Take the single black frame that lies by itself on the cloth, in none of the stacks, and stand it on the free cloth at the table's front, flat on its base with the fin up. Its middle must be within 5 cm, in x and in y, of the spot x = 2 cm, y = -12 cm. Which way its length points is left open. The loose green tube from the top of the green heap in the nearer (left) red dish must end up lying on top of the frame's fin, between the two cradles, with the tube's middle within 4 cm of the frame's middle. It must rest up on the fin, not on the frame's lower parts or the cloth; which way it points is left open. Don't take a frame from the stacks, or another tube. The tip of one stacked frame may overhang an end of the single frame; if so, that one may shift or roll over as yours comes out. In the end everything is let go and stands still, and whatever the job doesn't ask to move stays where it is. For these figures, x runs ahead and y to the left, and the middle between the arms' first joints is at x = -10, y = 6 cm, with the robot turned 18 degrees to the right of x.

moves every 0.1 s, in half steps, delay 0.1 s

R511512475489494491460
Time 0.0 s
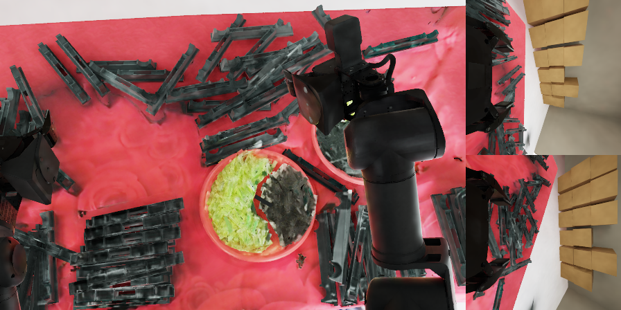C571 R538694369464559572589500545105e570680253 L403692342494525597600499506105e419692206

R521522452480486482460
R526522442476484477462
R526526440476484477480
R524526440476484477494
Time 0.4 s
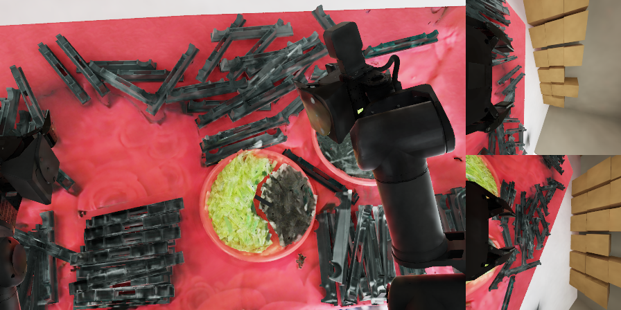C571 R543699358466574558584497554062e579674254 L403692342494525597600499506105e419692206

R526526440476484477500
R524528440476484477500
R526526442476484477500
R524528442476482477500
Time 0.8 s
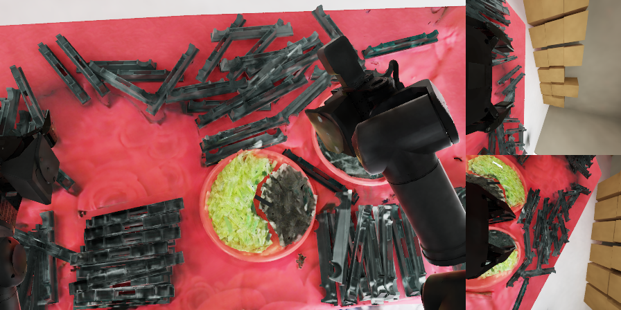C571 R548706345473588539577495564061e589665255 L403692342494525597600499506105e419692206

R526528442476482475500
R526532440476484477500
R526534440476484477500
R524534446478484480500e524450517
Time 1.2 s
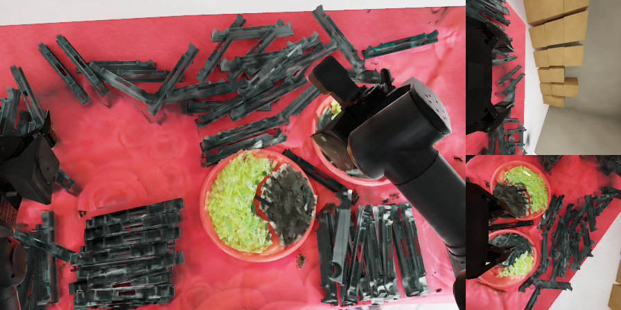C571 R553712333483596521568496573061e596656257 L403692342494525597600499506105e419692206

R523530456482486482500
R521524468486490484500
R512514483491496491500
R509512487493496493500
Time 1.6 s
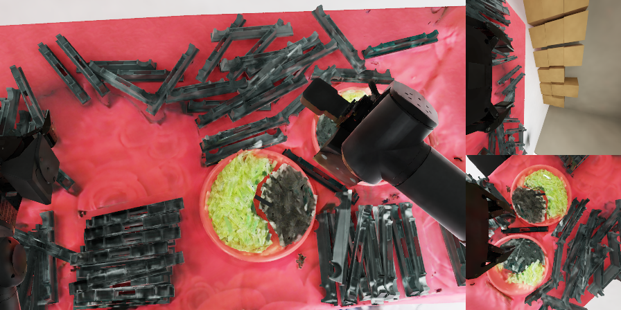C571 R556718325492599509562498579061e599650260 L403692342494525597600499506105e419692206

R512512485493496491500
R510512483493496493500
R509508489495496493500
R509508491496496496500
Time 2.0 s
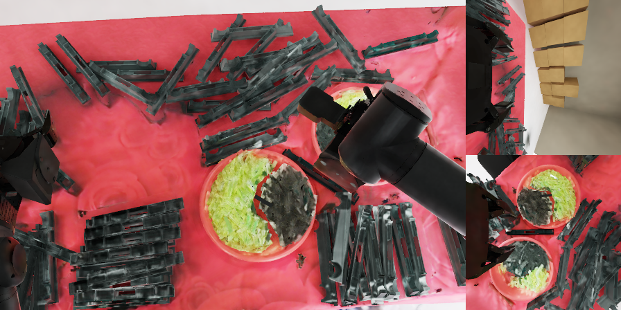C571 R558720322496600504559499580061e599647261 L403692342494525597600499506105e419692206

R507508491496496496500
R507508489496498496500
R505508490496498496500
R505506492496498496500
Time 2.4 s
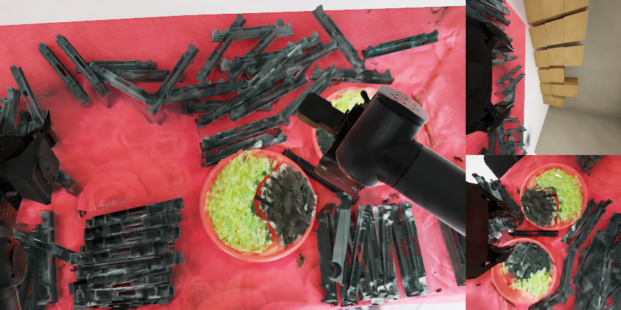C571 R559722320499600501558500582061e599646262 L403692342494525597600499506105e419692206

hold
hold
R504498502
R502498502
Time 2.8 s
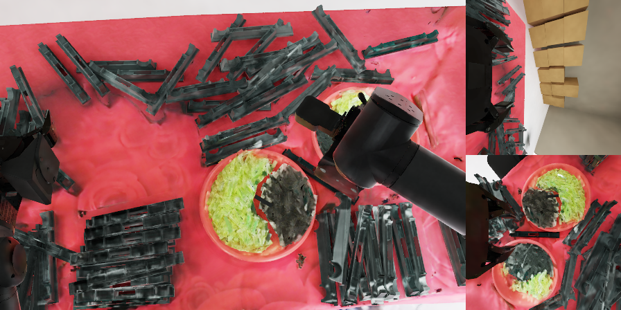C571 R559722319500600500557500582061e599646262 L403692342494525597600499506105e419692206

hold
hold
hold
hold
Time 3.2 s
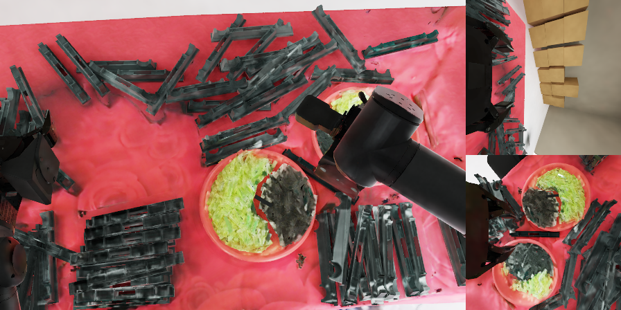C571 R559722319500600500557500582061e598646263 L403692342494525597600499506105e419692206

R487522513500500500460
R473546527500500500460
R472542521500500502470
R474544517500500502488
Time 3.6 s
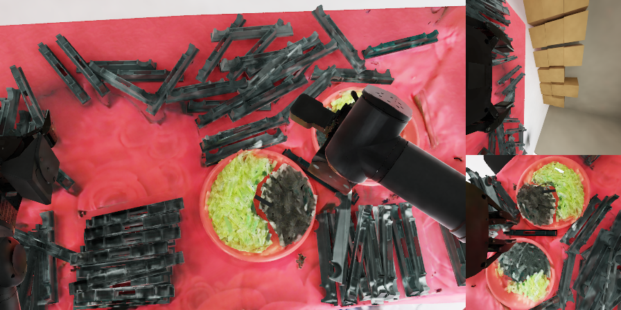C571 R556728322500600500557500582024e595650265 L403692342494525597600499506105e419692206

R476550522
R474552517
R483536512
R491530507
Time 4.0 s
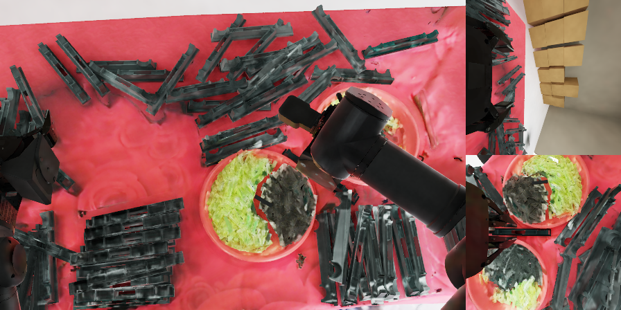C571 R552737326500600500558500582021e590654267 L403692342494525597600499506105e419692206

R494530503
R496530498e491502507
R497526494e493500507
R500518500
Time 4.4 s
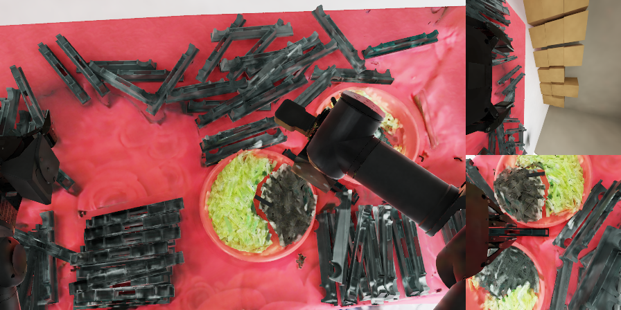C571 R552743326500600500557500582021e588656268 L403692342494525597600499506105e419692206

R500508504
R496510500
R496516498
R498522498
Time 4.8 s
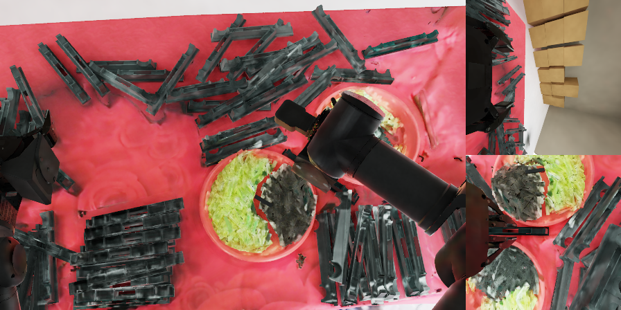C571 R551744328499600501558500582020e587656268 L403692342494525597600499506105e419692206

R501522494
R503518490
R503516490
R503516490
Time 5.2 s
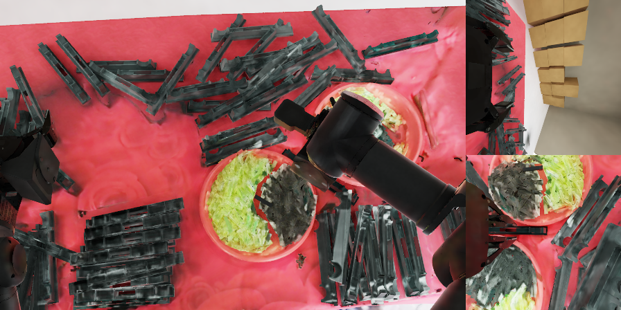C571 R551744328499600501558500582020e587656268 L403692342494525597600499506105e419692206

R501516490
R501516490
R503516490
R503516490
R503516490
R501516490
R503516490
R503516490
R501516490
R503516490
R501510490
R501504492
R499498492
R499494492
R495492491
R493492491
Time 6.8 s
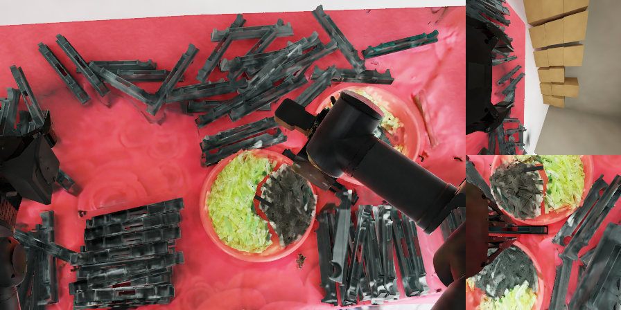C571 R552743328500600501558499582020e587656269 L403692342494525597600499506105e419692206

R493496493
R496498498
R496500498
R496500498
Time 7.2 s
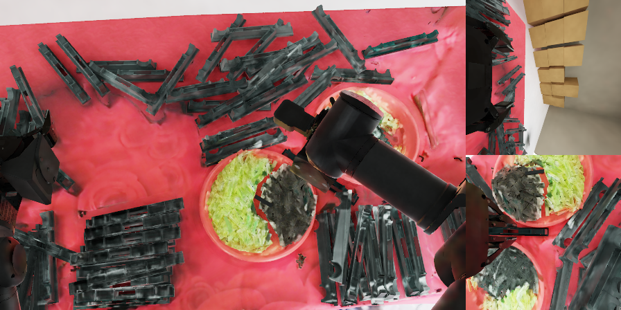C571 R551743327500600500558500582020e587656269 L403692342494525597600499506105e419692206

R496500498
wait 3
R498506500
R496512500
R496514500
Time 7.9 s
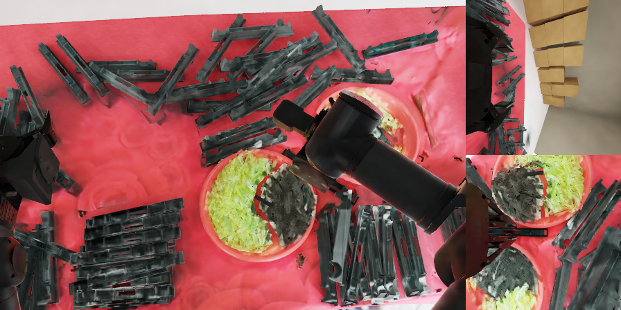C571 R551743327499600500557500582020e587656269 L403692342494525597600499506105e419692206

R498514500
R500516498
R502518496
R505516494
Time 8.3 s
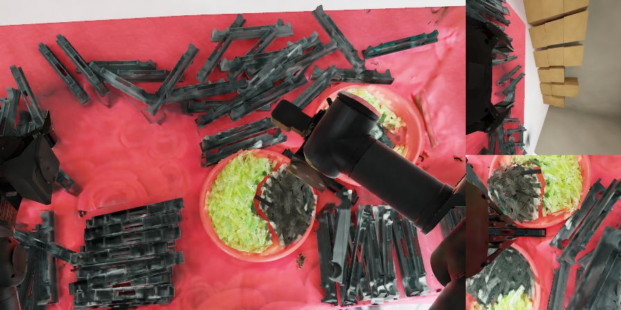C571 R549744328499600501557500582020e586657269 L403692342494525597600499506105e419692206

R507512495
R509508495
R507508495
R507508495
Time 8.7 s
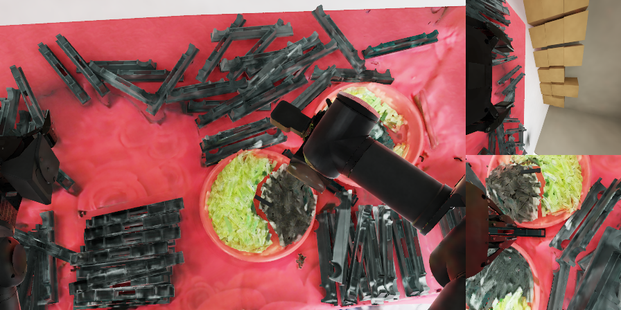C571 R549745328498600501557500582020e586657269 L403692342494525597600499506105e419692206

R507508495
R507508495
R507508495
R507508495
R507508495
R507508495
R507508495
R507508495
R507508495498502498480
R507508495498502498480
R505508492498500498488
R505508494498500498489
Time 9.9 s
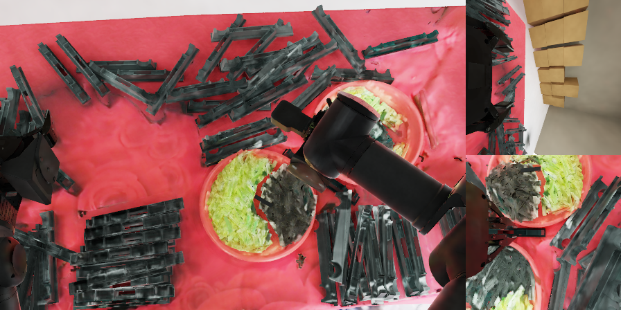C571 R550745328499600501558500582012e586657269 L403692342494525597600499506105e419692206

R503508494498500498489
R503508494
R503508494
R503508494
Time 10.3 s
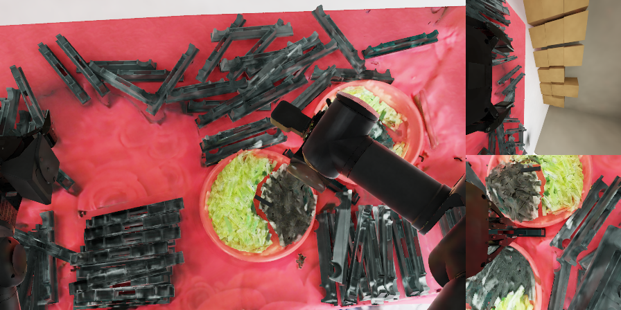C571 R550745328499600501558500582012e586657269 L403692342494525597600499506105e419692206

R505508494
R503508494
R503508494
R505508494
R503508494
R503508494
R505508494
R503508494
R503508494
R505508494
R504494500502502504490
R503482506505506509490
R501474506510504515490
R496476500514502522490
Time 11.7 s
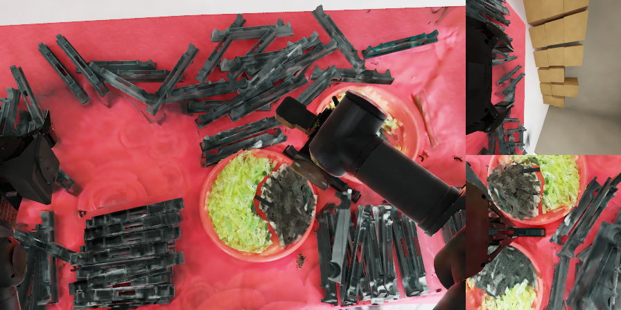C571 R550742329493600505559500580012e589657266 L403692342494525597600499506105e419692206

R491480507512500517490
R480484514507500511490
R466490519503498506490
R462494522
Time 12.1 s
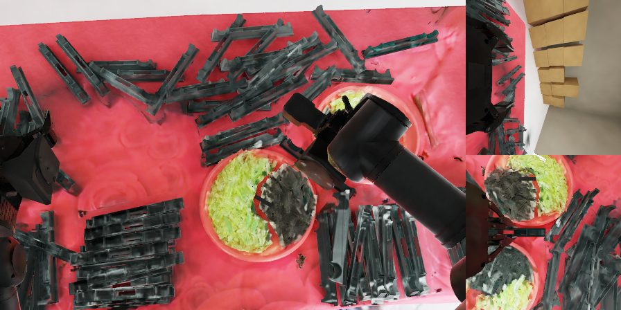C571 R546738331484598511559500581012e591656263 L403692342494525597600499506105e419692206

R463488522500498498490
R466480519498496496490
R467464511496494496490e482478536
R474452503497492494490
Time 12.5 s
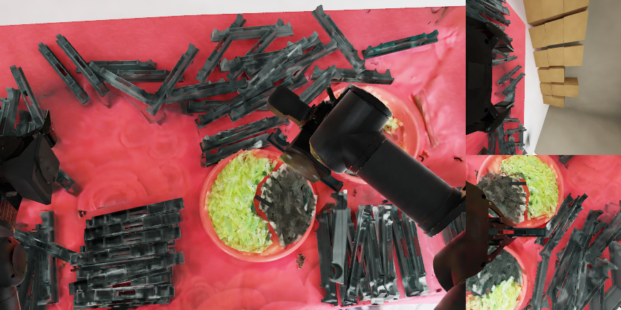C571 R539735333486599508557501582013e587655269 L403692342494525597600499506105e419692206

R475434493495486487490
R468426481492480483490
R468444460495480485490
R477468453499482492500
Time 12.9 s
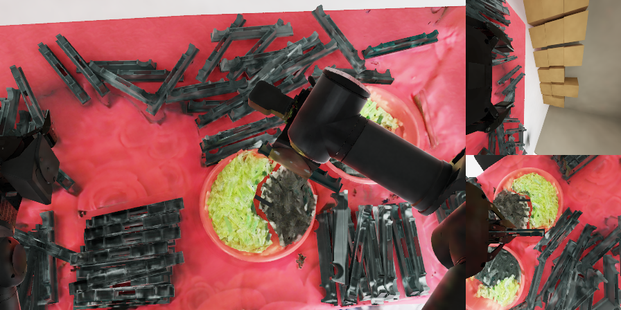C571 R534724328495600502548501588000e585649275 L403692342494525597600499506105e419692206

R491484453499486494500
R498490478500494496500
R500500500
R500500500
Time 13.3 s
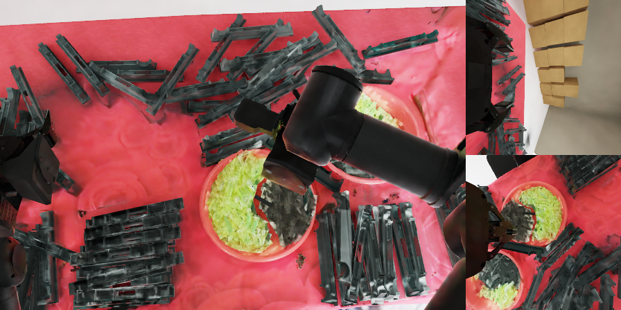C571 R532722321497600501543501590000e586643277 L403692342494525597600499506105e419692206

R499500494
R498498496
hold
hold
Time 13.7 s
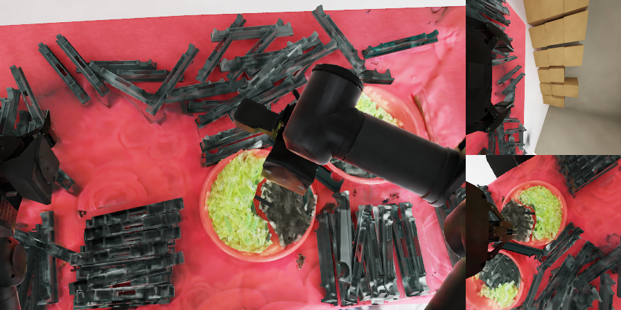C571 R533722321497600501543500590000e587642278 L403692342494525597600499506105e419692206

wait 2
R510510519491504511532
R522518540482510522532
R546520559480514522525
R544520559480514522508
R540522556482514522500
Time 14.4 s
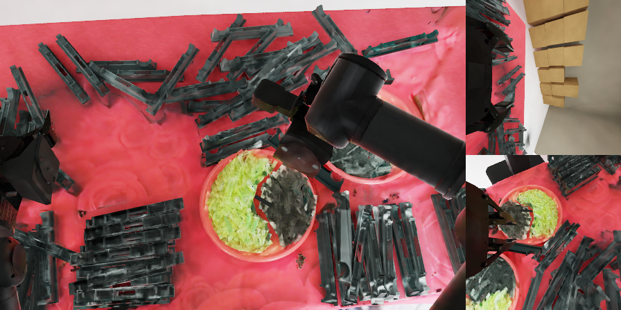C571 R535725327481597488546520586030e587639278 L403692342494525597600499506105e419692206

R537522554482514520500
R527514535489510511500
R521512532491508509500
R515512532488506515500
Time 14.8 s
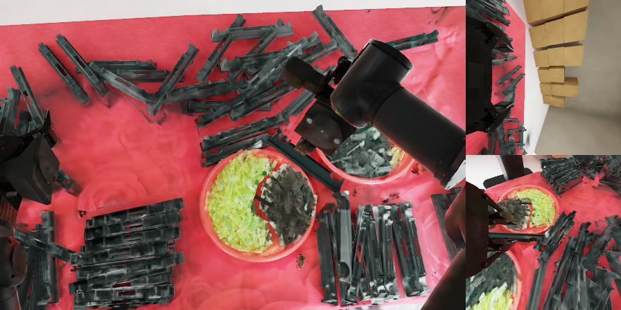C571 R541729336465591477548538579031e583641281 L403692342494525597600499506105e419692206

R521514532491508513500
R518510524493508507500
R509514513493504505500
R501518506493502505500
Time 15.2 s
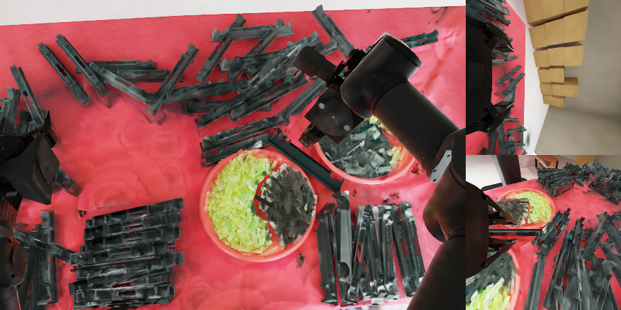C571 R544731341458587473547546575031e577643284 L403692342494525597600499506105e419692206

R500518504494502503500
R500518502494502503500
R500518502496502504500
R502518500496502504500
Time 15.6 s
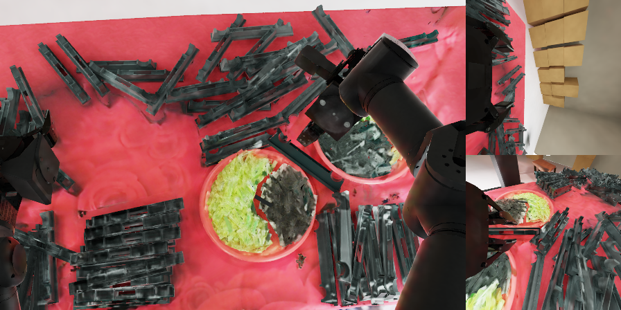C571 R543734341454584471546551573031e571646286 L403692342494525597600499506105e419692206

R502514500
R502510500
R500504500
hold
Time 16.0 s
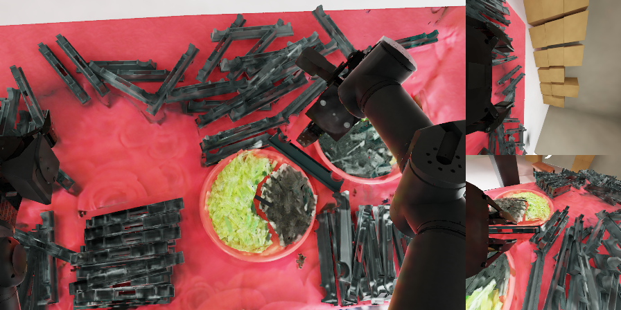C571 R543736342453583470546552572031e567648287 L403692342494525597600499506105e419692206

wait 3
R491512491493496505500
R483522486489494511500
R487522489491496507500
R495520493
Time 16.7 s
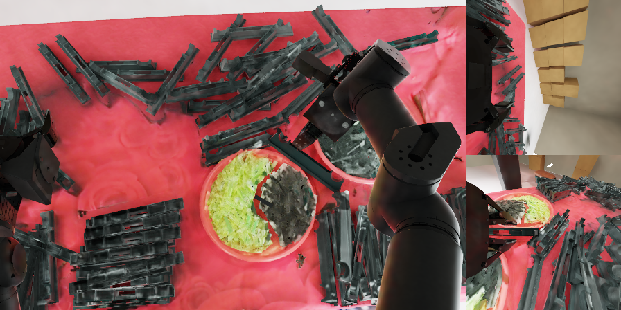C571 R540738340450579464541558571031e560650288 L403692342494525597600499506105e419692206

R496516496
R493516493e511504495
R494510495e519502496
R484506496501504506500e519500496
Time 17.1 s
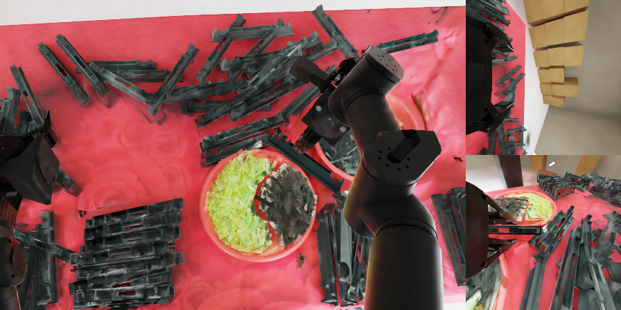C571 R540741339452580463542558570031e555653288 L403692342494525597600499506105e419692206

R484508496e514498497
R497510492e500498502
R502508498
R500506500
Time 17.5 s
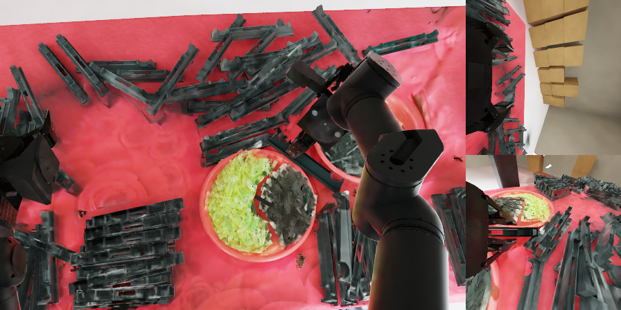C571 R538743337450579464541558570031e556653287 L403692342494525597600499506105e419692206

hold
hold
hold
hold
R502498502500500500469
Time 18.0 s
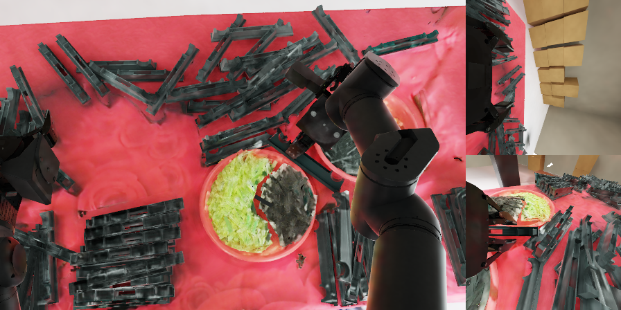C571 R538744337450579464541558570031e555653287 L403692342494525597600499506105e419692206

R500498500500500500469
R500500500500500500480
R500500500500500500488
R500500500500500500488
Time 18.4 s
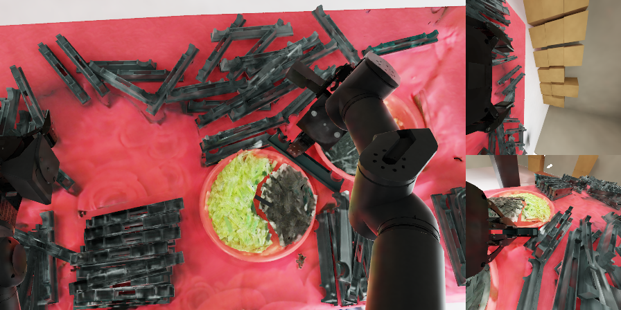C571 R537743337449578464541559570013e556653287 L403692342494525597600499506105e419692206

R500500500500500500488
hold
R496496500502500498490
R492492499504502496490
R490484499511502495490
R488478501513500493490
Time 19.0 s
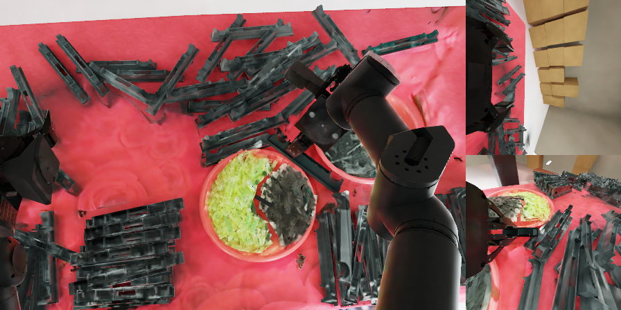C571 R537743337452582468545554571013e565651286 L403692342494525597600499506105e419692206

R486466499513498489490
R482458500517500488490
R482444496520498484490
R485436492522494480490
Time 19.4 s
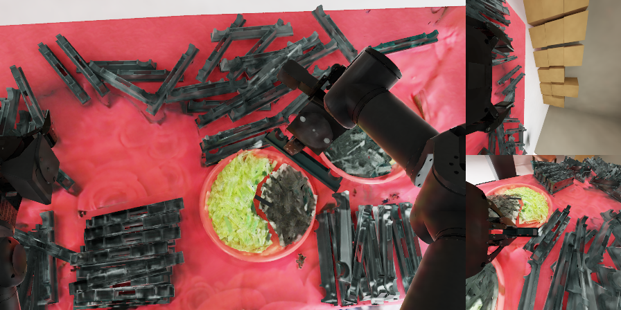C571 R536736337462590479551540576013e577645283 L403692342494525597600499506105e419692206

R479428488522490478490
R478422484522488478490
R483450490513492489490
R488478499
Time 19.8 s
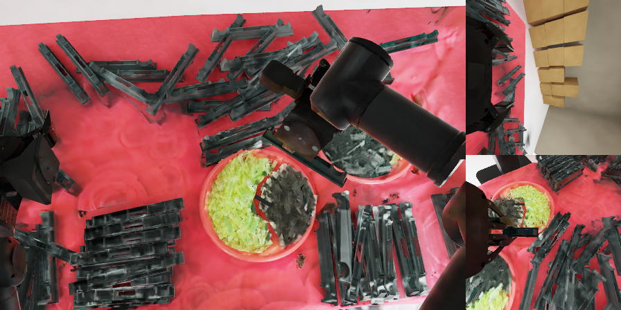C571 R533725334476596489551522583013e584639281 L403692342494525597600499506105e419692206

hold
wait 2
R489498473504494498490
R476498445507486495490
R468500436502484496490
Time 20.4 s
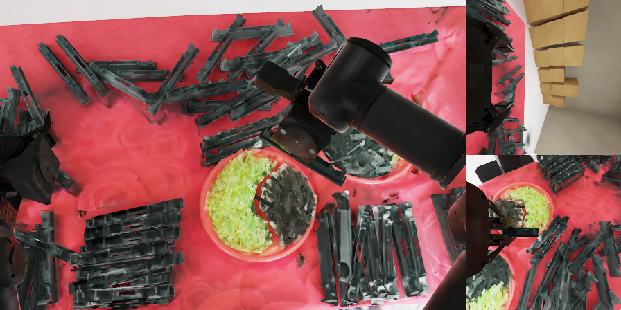C571 R532723332478597492549518585013e586638280 L403692342494525597600499506105e419692206

R468502436502484498490
R471500435506484497490
R467500428505482494490
R477500453502488498490
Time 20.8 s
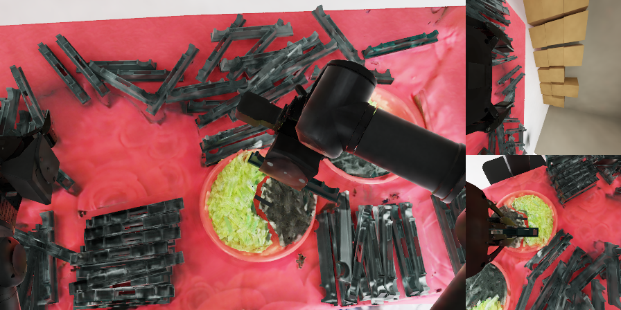C571 R526723319482598493540513591013e588640277 L403692342494525597600499506105e419692206

R476502455502490498490
R474502443504486496490e500500500
R465500426504482496490e498500502
R478498456504488498490
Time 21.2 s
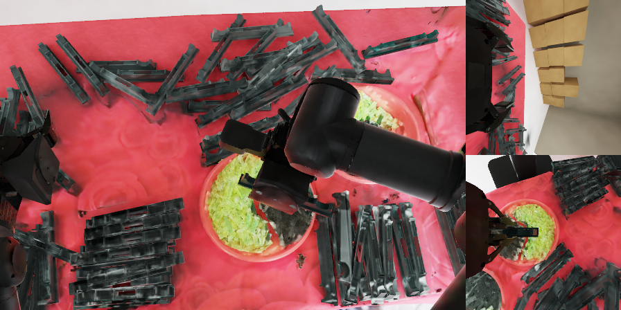C571 R520724307486599495531509595013e588641277 L403692342494525597600499506105e419692206

R480500458502488498490
R476504443504486496490
R466504424502482498490
R477504451500490500490e491494509
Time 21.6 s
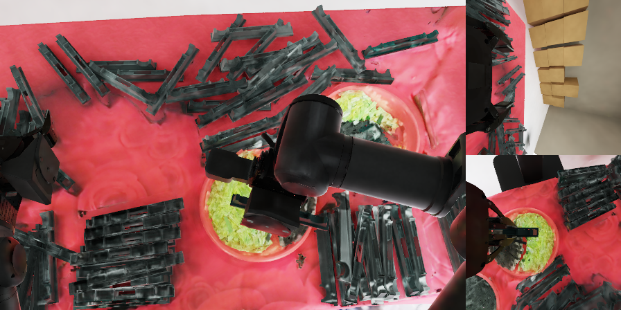C571 R516724297489599498522505597013e587643277 L403692342494525597600499506105e419692206

R481506454500490500490e493488513
R485508450504488496490
R475510429502484498490
R481508448500488500490
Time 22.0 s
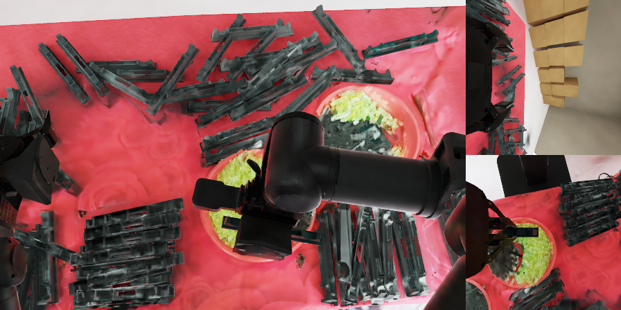C571 R512725286490599499514503599013e585644278 L403692342494525597600499506105e419692206

R483508450500490500490e489492511
R482510442502488498490e482492516
R479510427500484498490
R484506456500490500490
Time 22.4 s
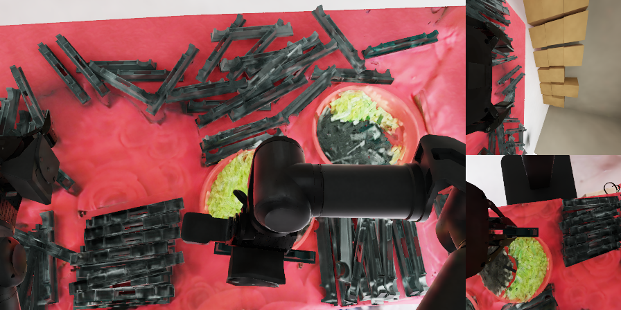C571 R509727276491600500507501600013e582645280 L403692342494525597600499506105e419692206

R485512452500490500490
R482520442502486500490e472504517
R476524419498484500490e462506520
R491512455500490498490
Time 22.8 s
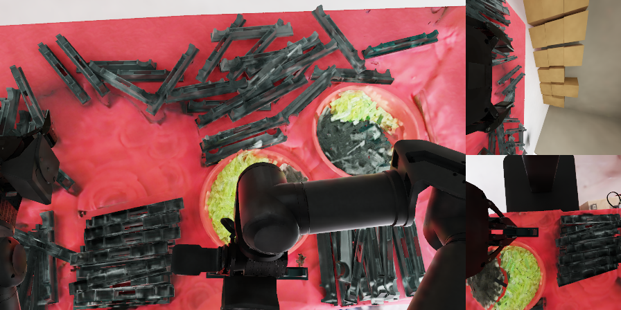C571 R505730265491600500499500600013e577648281 L403692342494525597600499506105e419692206

R493532473498492498490
R492552481500492500490
R495556471498494500490e480518502
R499540474e483506506
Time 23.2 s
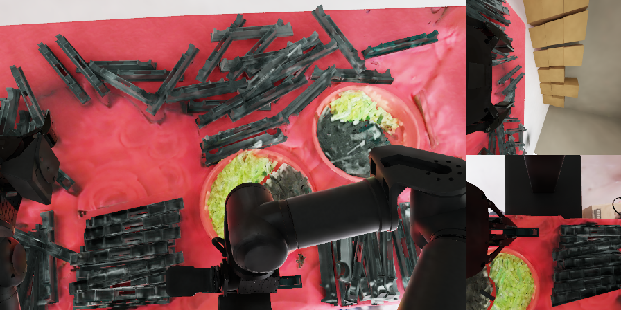C571 R503738260490600499494500600013e573650282 L403692342494525597600499506105e419692206

R501534490500496498490
R500530500
R500528498
R501524494
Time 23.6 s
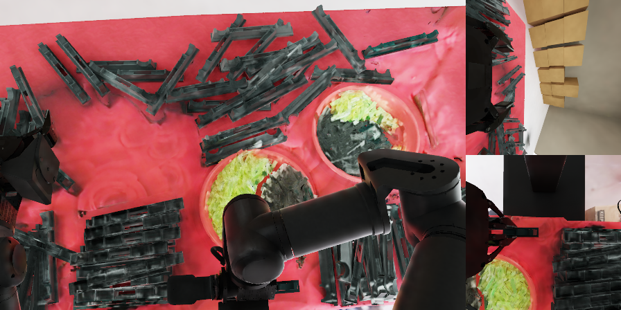C571 R503744260491600500492499600013e572652282 L403692342494525597600499506105e419692206

R501520494
R501512494
R501512494498498500490e491496505
R498514496e491496507
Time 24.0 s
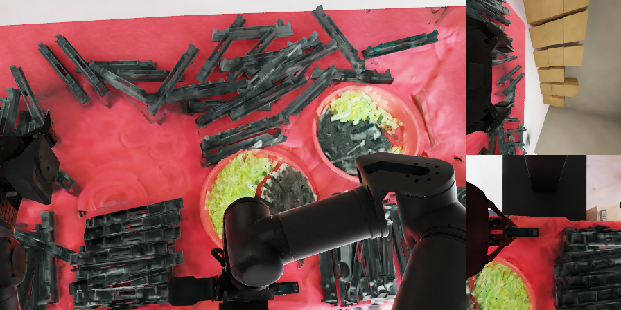C571 R503746259491600499492500600013e571653282 L403692342494525597600499506105e419692206

R500516502
R500514502
R500508500
R500504498
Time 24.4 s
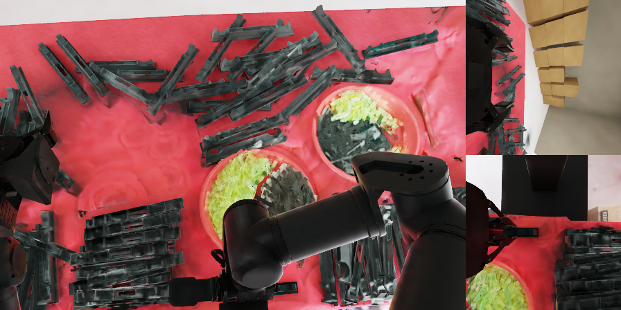C571 R503749259491600499491500600013e570653283 L403692342494525597600499506105e419692206

R498502496
R498502498
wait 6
R500500498500500500514
R500500498500500500514
R500500500500500500512
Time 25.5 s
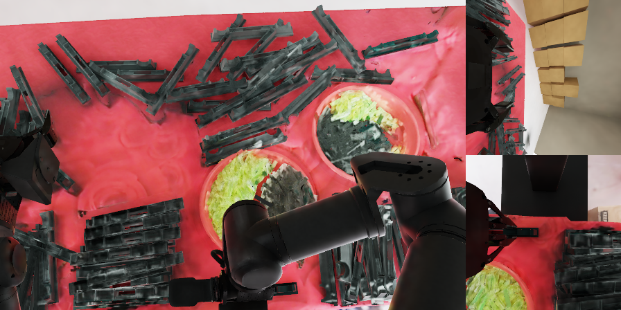C571 R503749259491600499491500600022e570653283 L403692342494525597600499506105e419692206

R500500500500500500505
hold
hold
hold
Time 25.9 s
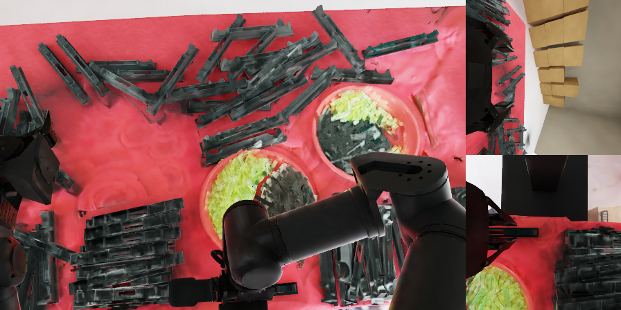C571 R503749259491600499491500600026e570653283 L403692342494525597600499506105e419692206

R500464500502504500500
R500426500502508498500
R495426514504520500500
R491444529508530501500
R496470534508534499500
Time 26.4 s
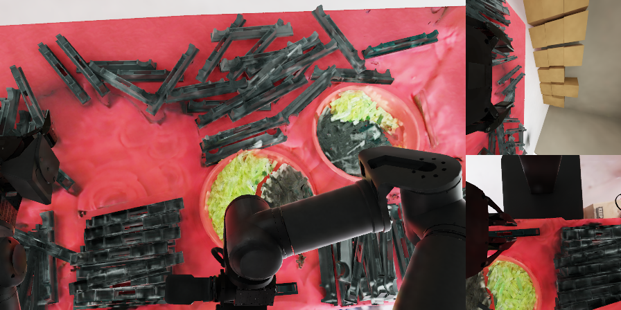C571 R503738259493600501502499600026e572650283 L403692342494525597600499506105e419692206

R496486538506534499500
R498498542506536499500
R498500540508536499500
R498504536506536497500
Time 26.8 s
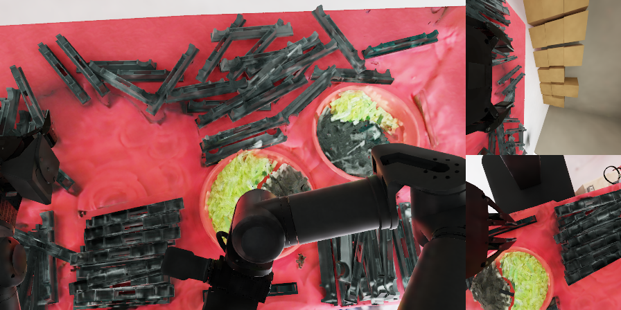C571 R502735267495599509530492595026e575650282 L403692342494525597600499506105e419692206

R498504536504536498500
R498504538506536499500
R500504538506536497500
R498506536506536497500
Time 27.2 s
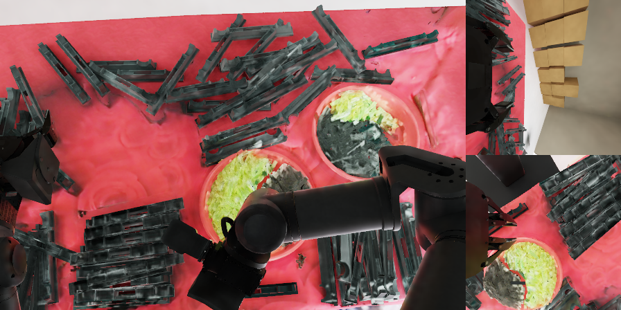C571 R502735274500599514553488584026e576651281 L403692342494525597600499506105e419692206

R496504538506536499500
R496504534504534498500
R496504536506534499500
R496504536506536499500
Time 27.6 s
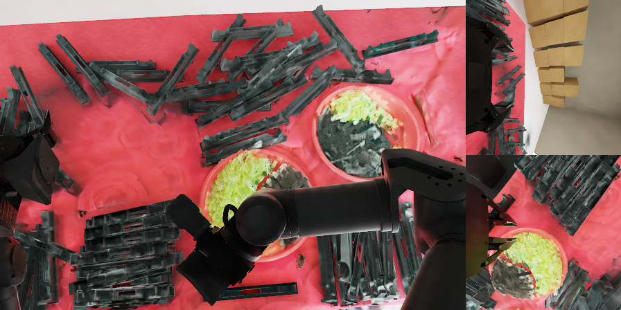C571 R501736282505598518572483567026e576653280 L403692342494525597600499506105e419692206

R496504534506536499500
R497504532504532498500
R497504526504526498500e489494509
R498504522504522498500e491488513
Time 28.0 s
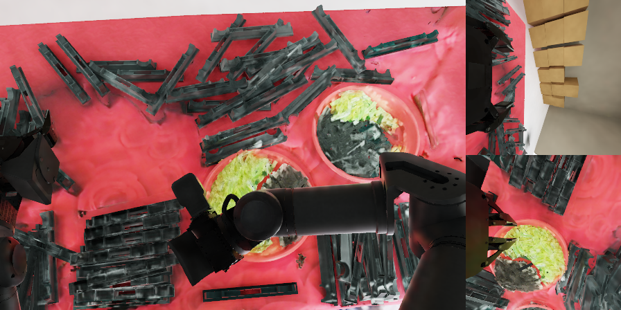C571 R500737288510597520585481550026e575654279 L403692342494525597600499506105e419692206

R500500516502512498500
R501498514502510500500
R498498516504512500500
R498500518504514498500e491488511
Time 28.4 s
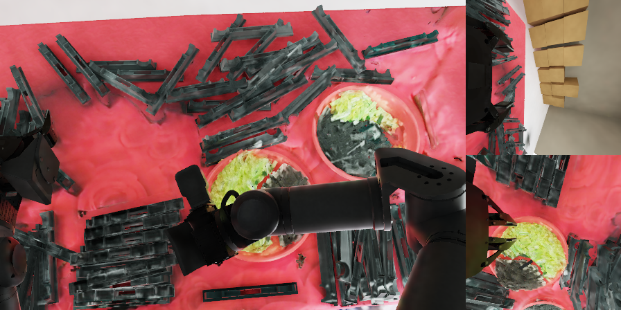C571 R500737291513597521590480539026e573653281 L403692342494525597600499506105e419692206

R498502516502514498500e488486515
R498500520504512498500
R499498514502508500500
R500498504
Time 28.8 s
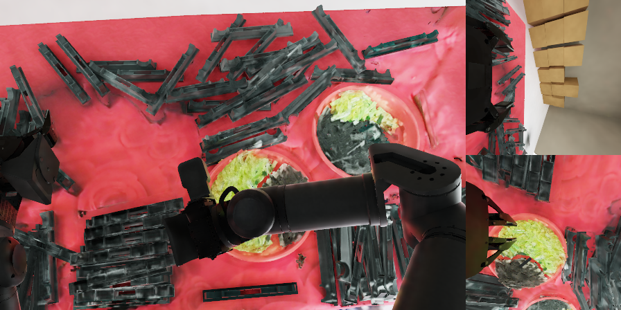C571 R500738294516597521593478531026e571652282 L403692342494525597600499506105e419692206

hold
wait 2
R502514504492496495500
R501526506485494490500
R501522510489494491500
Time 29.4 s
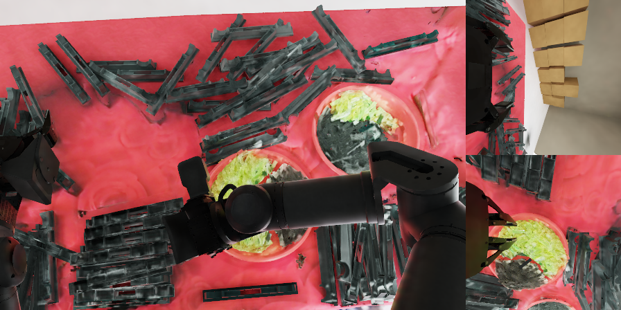C571 R500739293517597516592478533026e570652283 L403692342494525597600499506105e419692206

R501518510495496493500e474484519
R501518506e478482518
R503514508498498498500
R506514505
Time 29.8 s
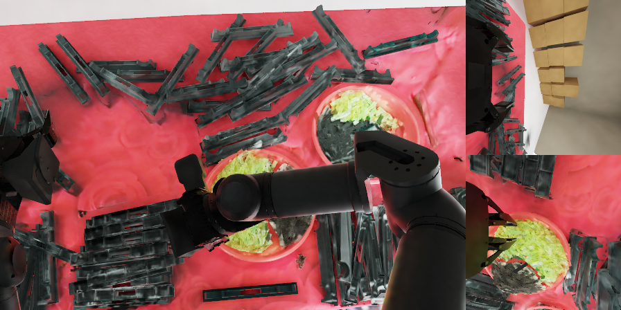C571 R500743295521597512590476537026e565650286 L403692342494525597600499506105e419692206

R504508502
R502510502e489488511
R502514500e485486510
R506510505
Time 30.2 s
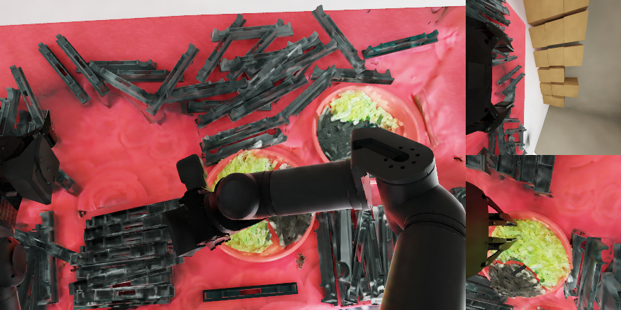C571 R501746295520597511590477537026e564649287 L403692342494525597600499506105e419692206

R504506504
R502502502
hold
hold
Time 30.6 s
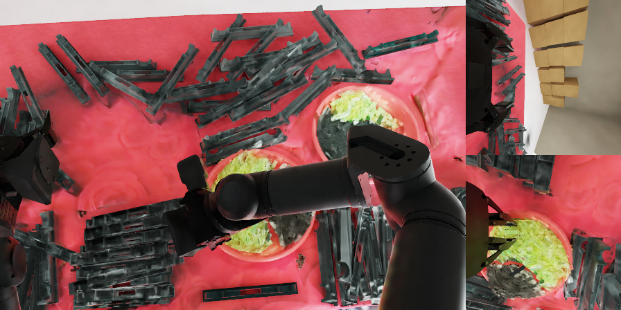C571 R501747295521597511590477537026e563648288 L403692342494525597600499506105e419692206

R500502502500500498474
R500502502500500498474
R500502500500500500484
R498502496500500500494
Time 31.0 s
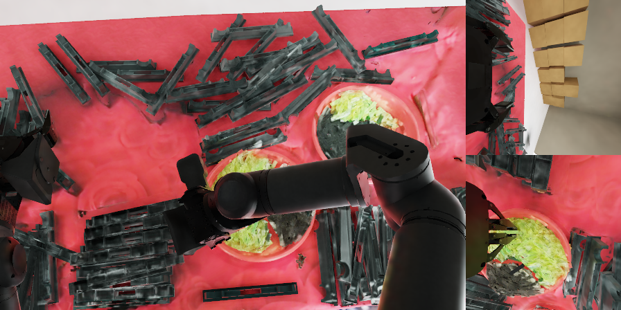C571 R501746296522597512590475537007e563648288 L403692342494525597600499506105e419692206

R500502496500500500494
R500502496498500500494
hold
hold
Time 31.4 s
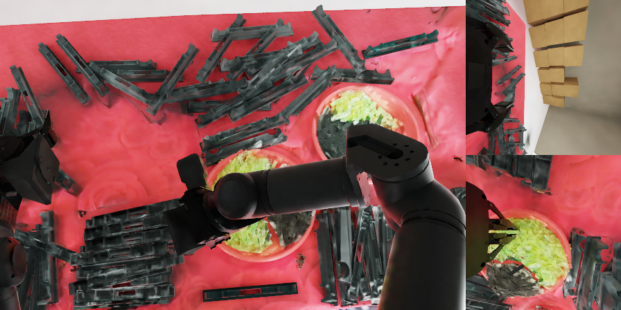C571 R501747296522597512590476537007e563648288 L403692342494525597600499506105e419692206

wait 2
R494480495500502502494
R491458493
R497448474499508508494
R504446458499516514494
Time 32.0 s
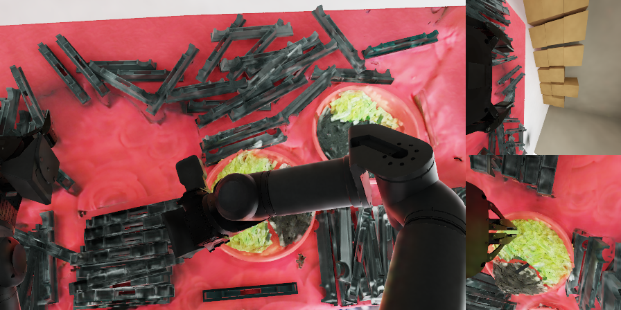C571 R500741292520598510591478534007e566647287 L403692342494525597600499506105e419692206

R520466442497516514494e558484482
R525486432495514512494e552490479
R523492448497510508494
R521492450499510508494
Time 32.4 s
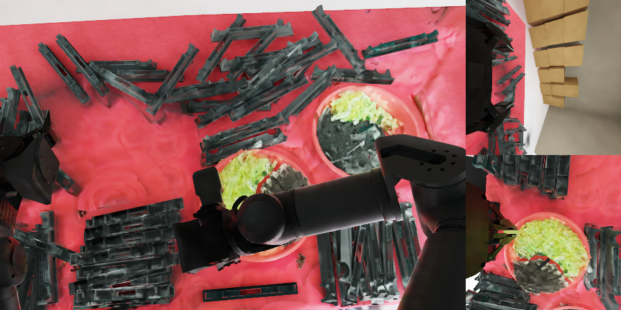C571 R505737280513599505596486525007e576645283 L403692342494525597600499506105e419692206

R526494440497512510494
R524496442495510510494
R521496450497510508494
R519496456499510508494e528494481
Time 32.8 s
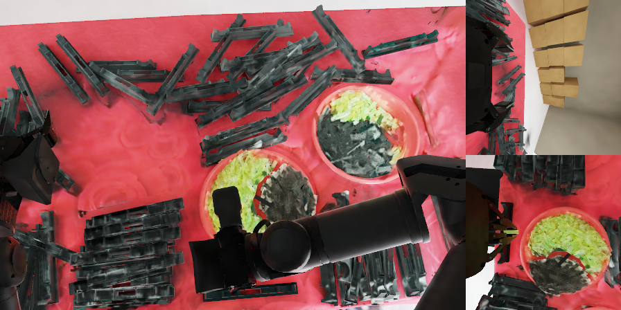C571 R509736270507600503598493517007e584646278 L403692342494525597600499506105e419692206

R519496456497508506494e526494483
R515496467498506504494
R508496483
R505506488500502504494
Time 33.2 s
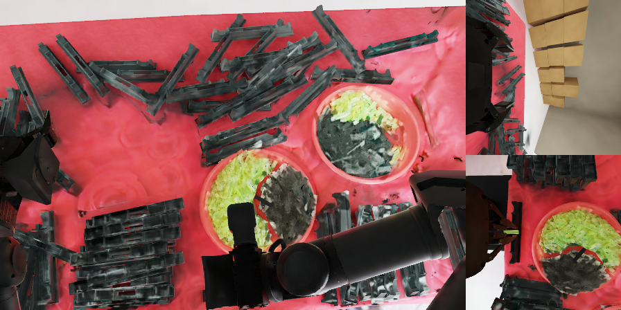C571 R512736263504600501599496513007e588646274 L403692342494525597600499506105e419692206

R503510494502504504494
R507512495
R505512494500504502494
R504512496
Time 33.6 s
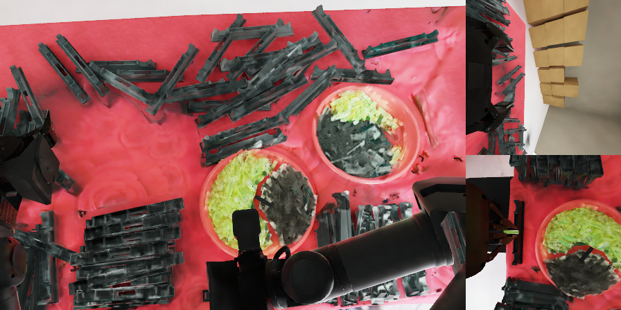C571 R512738260501600500599499511007e590647273 L403692342494525597600499506105e419692206

R506512499500504502494
R504510498
R504506502
R502502504
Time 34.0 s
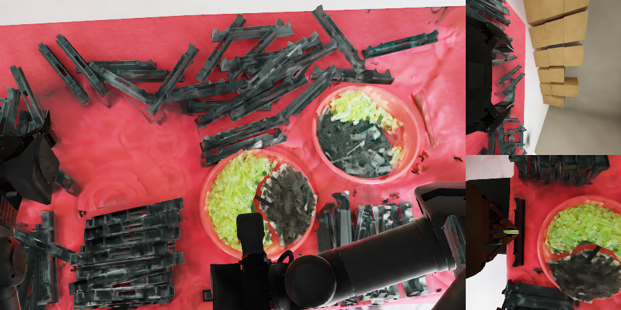C571 R513741259500600499600500510007e590647272 L403692342494525597600499506105e419692206

R499500506
R499498506
R499498506
R499498506
R500498504
R500498504
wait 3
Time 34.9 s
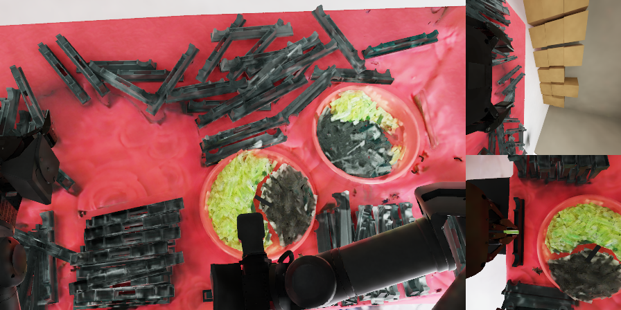C571 R513741260500600500600500509007e590647272 L403692342494525597600499506105e419692206

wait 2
R500506500
R498512502
R498514502
R498514498
R500514496
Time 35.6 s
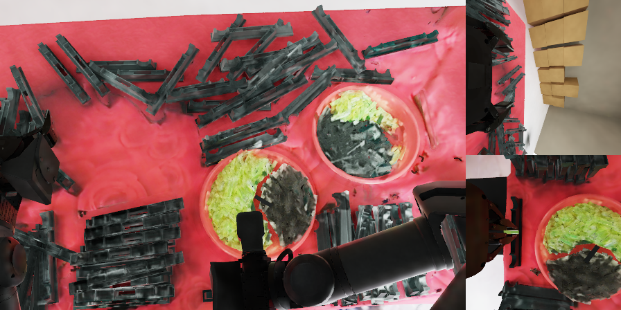C571 R513742261500600501600500509007e590648272 L403692342494525597600499506105e419692206

R500510496
R500506496
R499504494
R499502494
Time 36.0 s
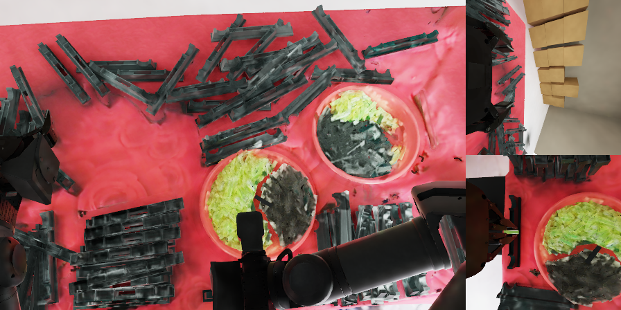C571 R513743261500600501600500509007e589648272 L403692342494525597600499506105e419692206

R501502494
hold
hold
hold
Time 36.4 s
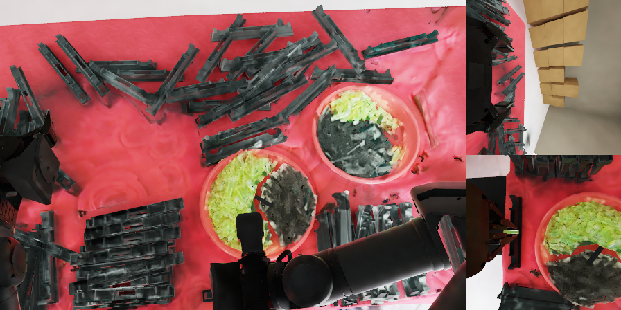C571 R513744260500600500600500509007e589649272 L403692342494525597600499506105e419692206

hold
hold
R500502498
R500502496
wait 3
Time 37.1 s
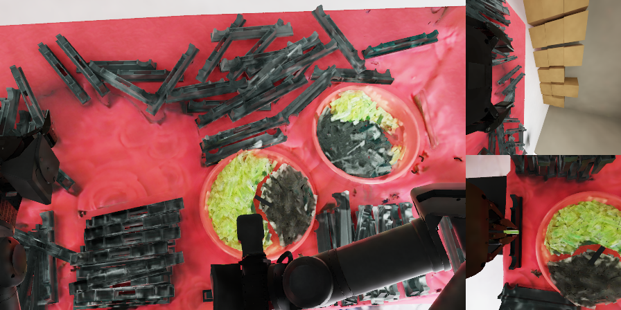C571 R513744260500600500600500509007e589649272 L403692342494525597600499506105e419692206

hold
R498500500500500500524
R500500500500500500524
R500500500500500500519
R500500500500502500506
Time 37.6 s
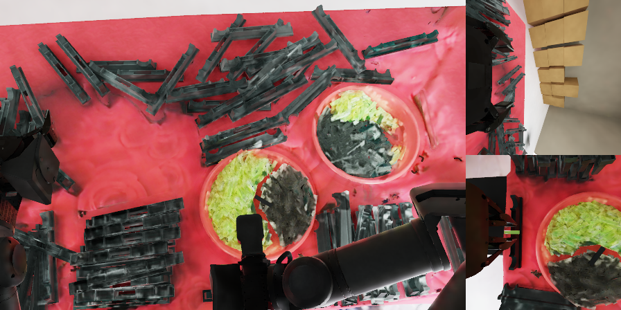C571 R513744260500600500600500509029e589649272 L403692342494525597600499506105e419692206

hold
hold
hold
R500470502
R500440502
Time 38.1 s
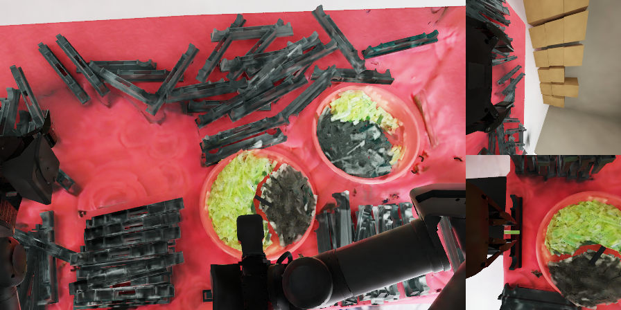C571 R513742259501600499600499509029e590647272 L403692342494525597600499506105e419692206

R496408504
R495392506
R493430505
R493474507
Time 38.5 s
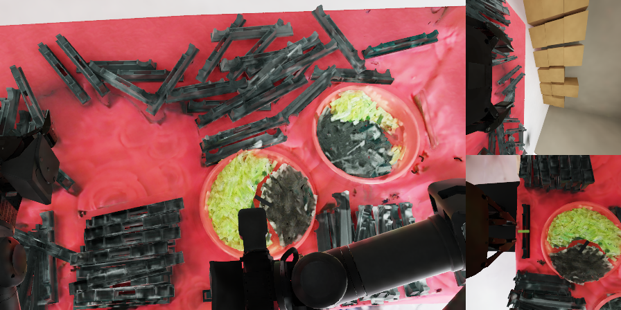C571 R513727259501600499600499509029e594643271 L403692342494525597600499506105e419692206

R500498504
hold
hold
hold
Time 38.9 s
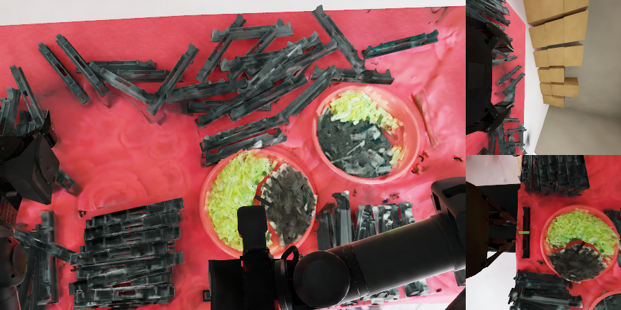C571 R513725260500600500600500509029e594642271 L403692342494525597600499506105e419692206

hold
hold
hold
hold
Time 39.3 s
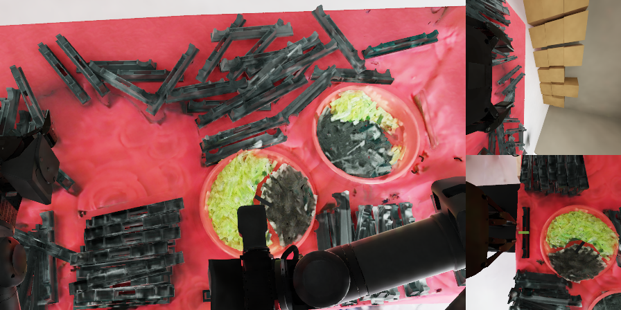C571 R513725260500600500600500509029e594641271 L403692342494525597600499506105e419692206

hold
hold
hold
hold
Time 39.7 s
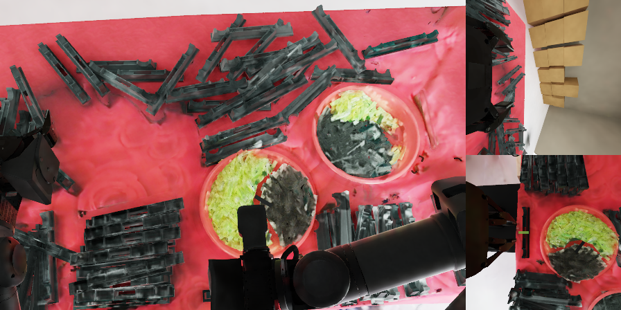C571 R513725260500600500600500509029e594641271 L403692342494525597600499506105e419692206

done
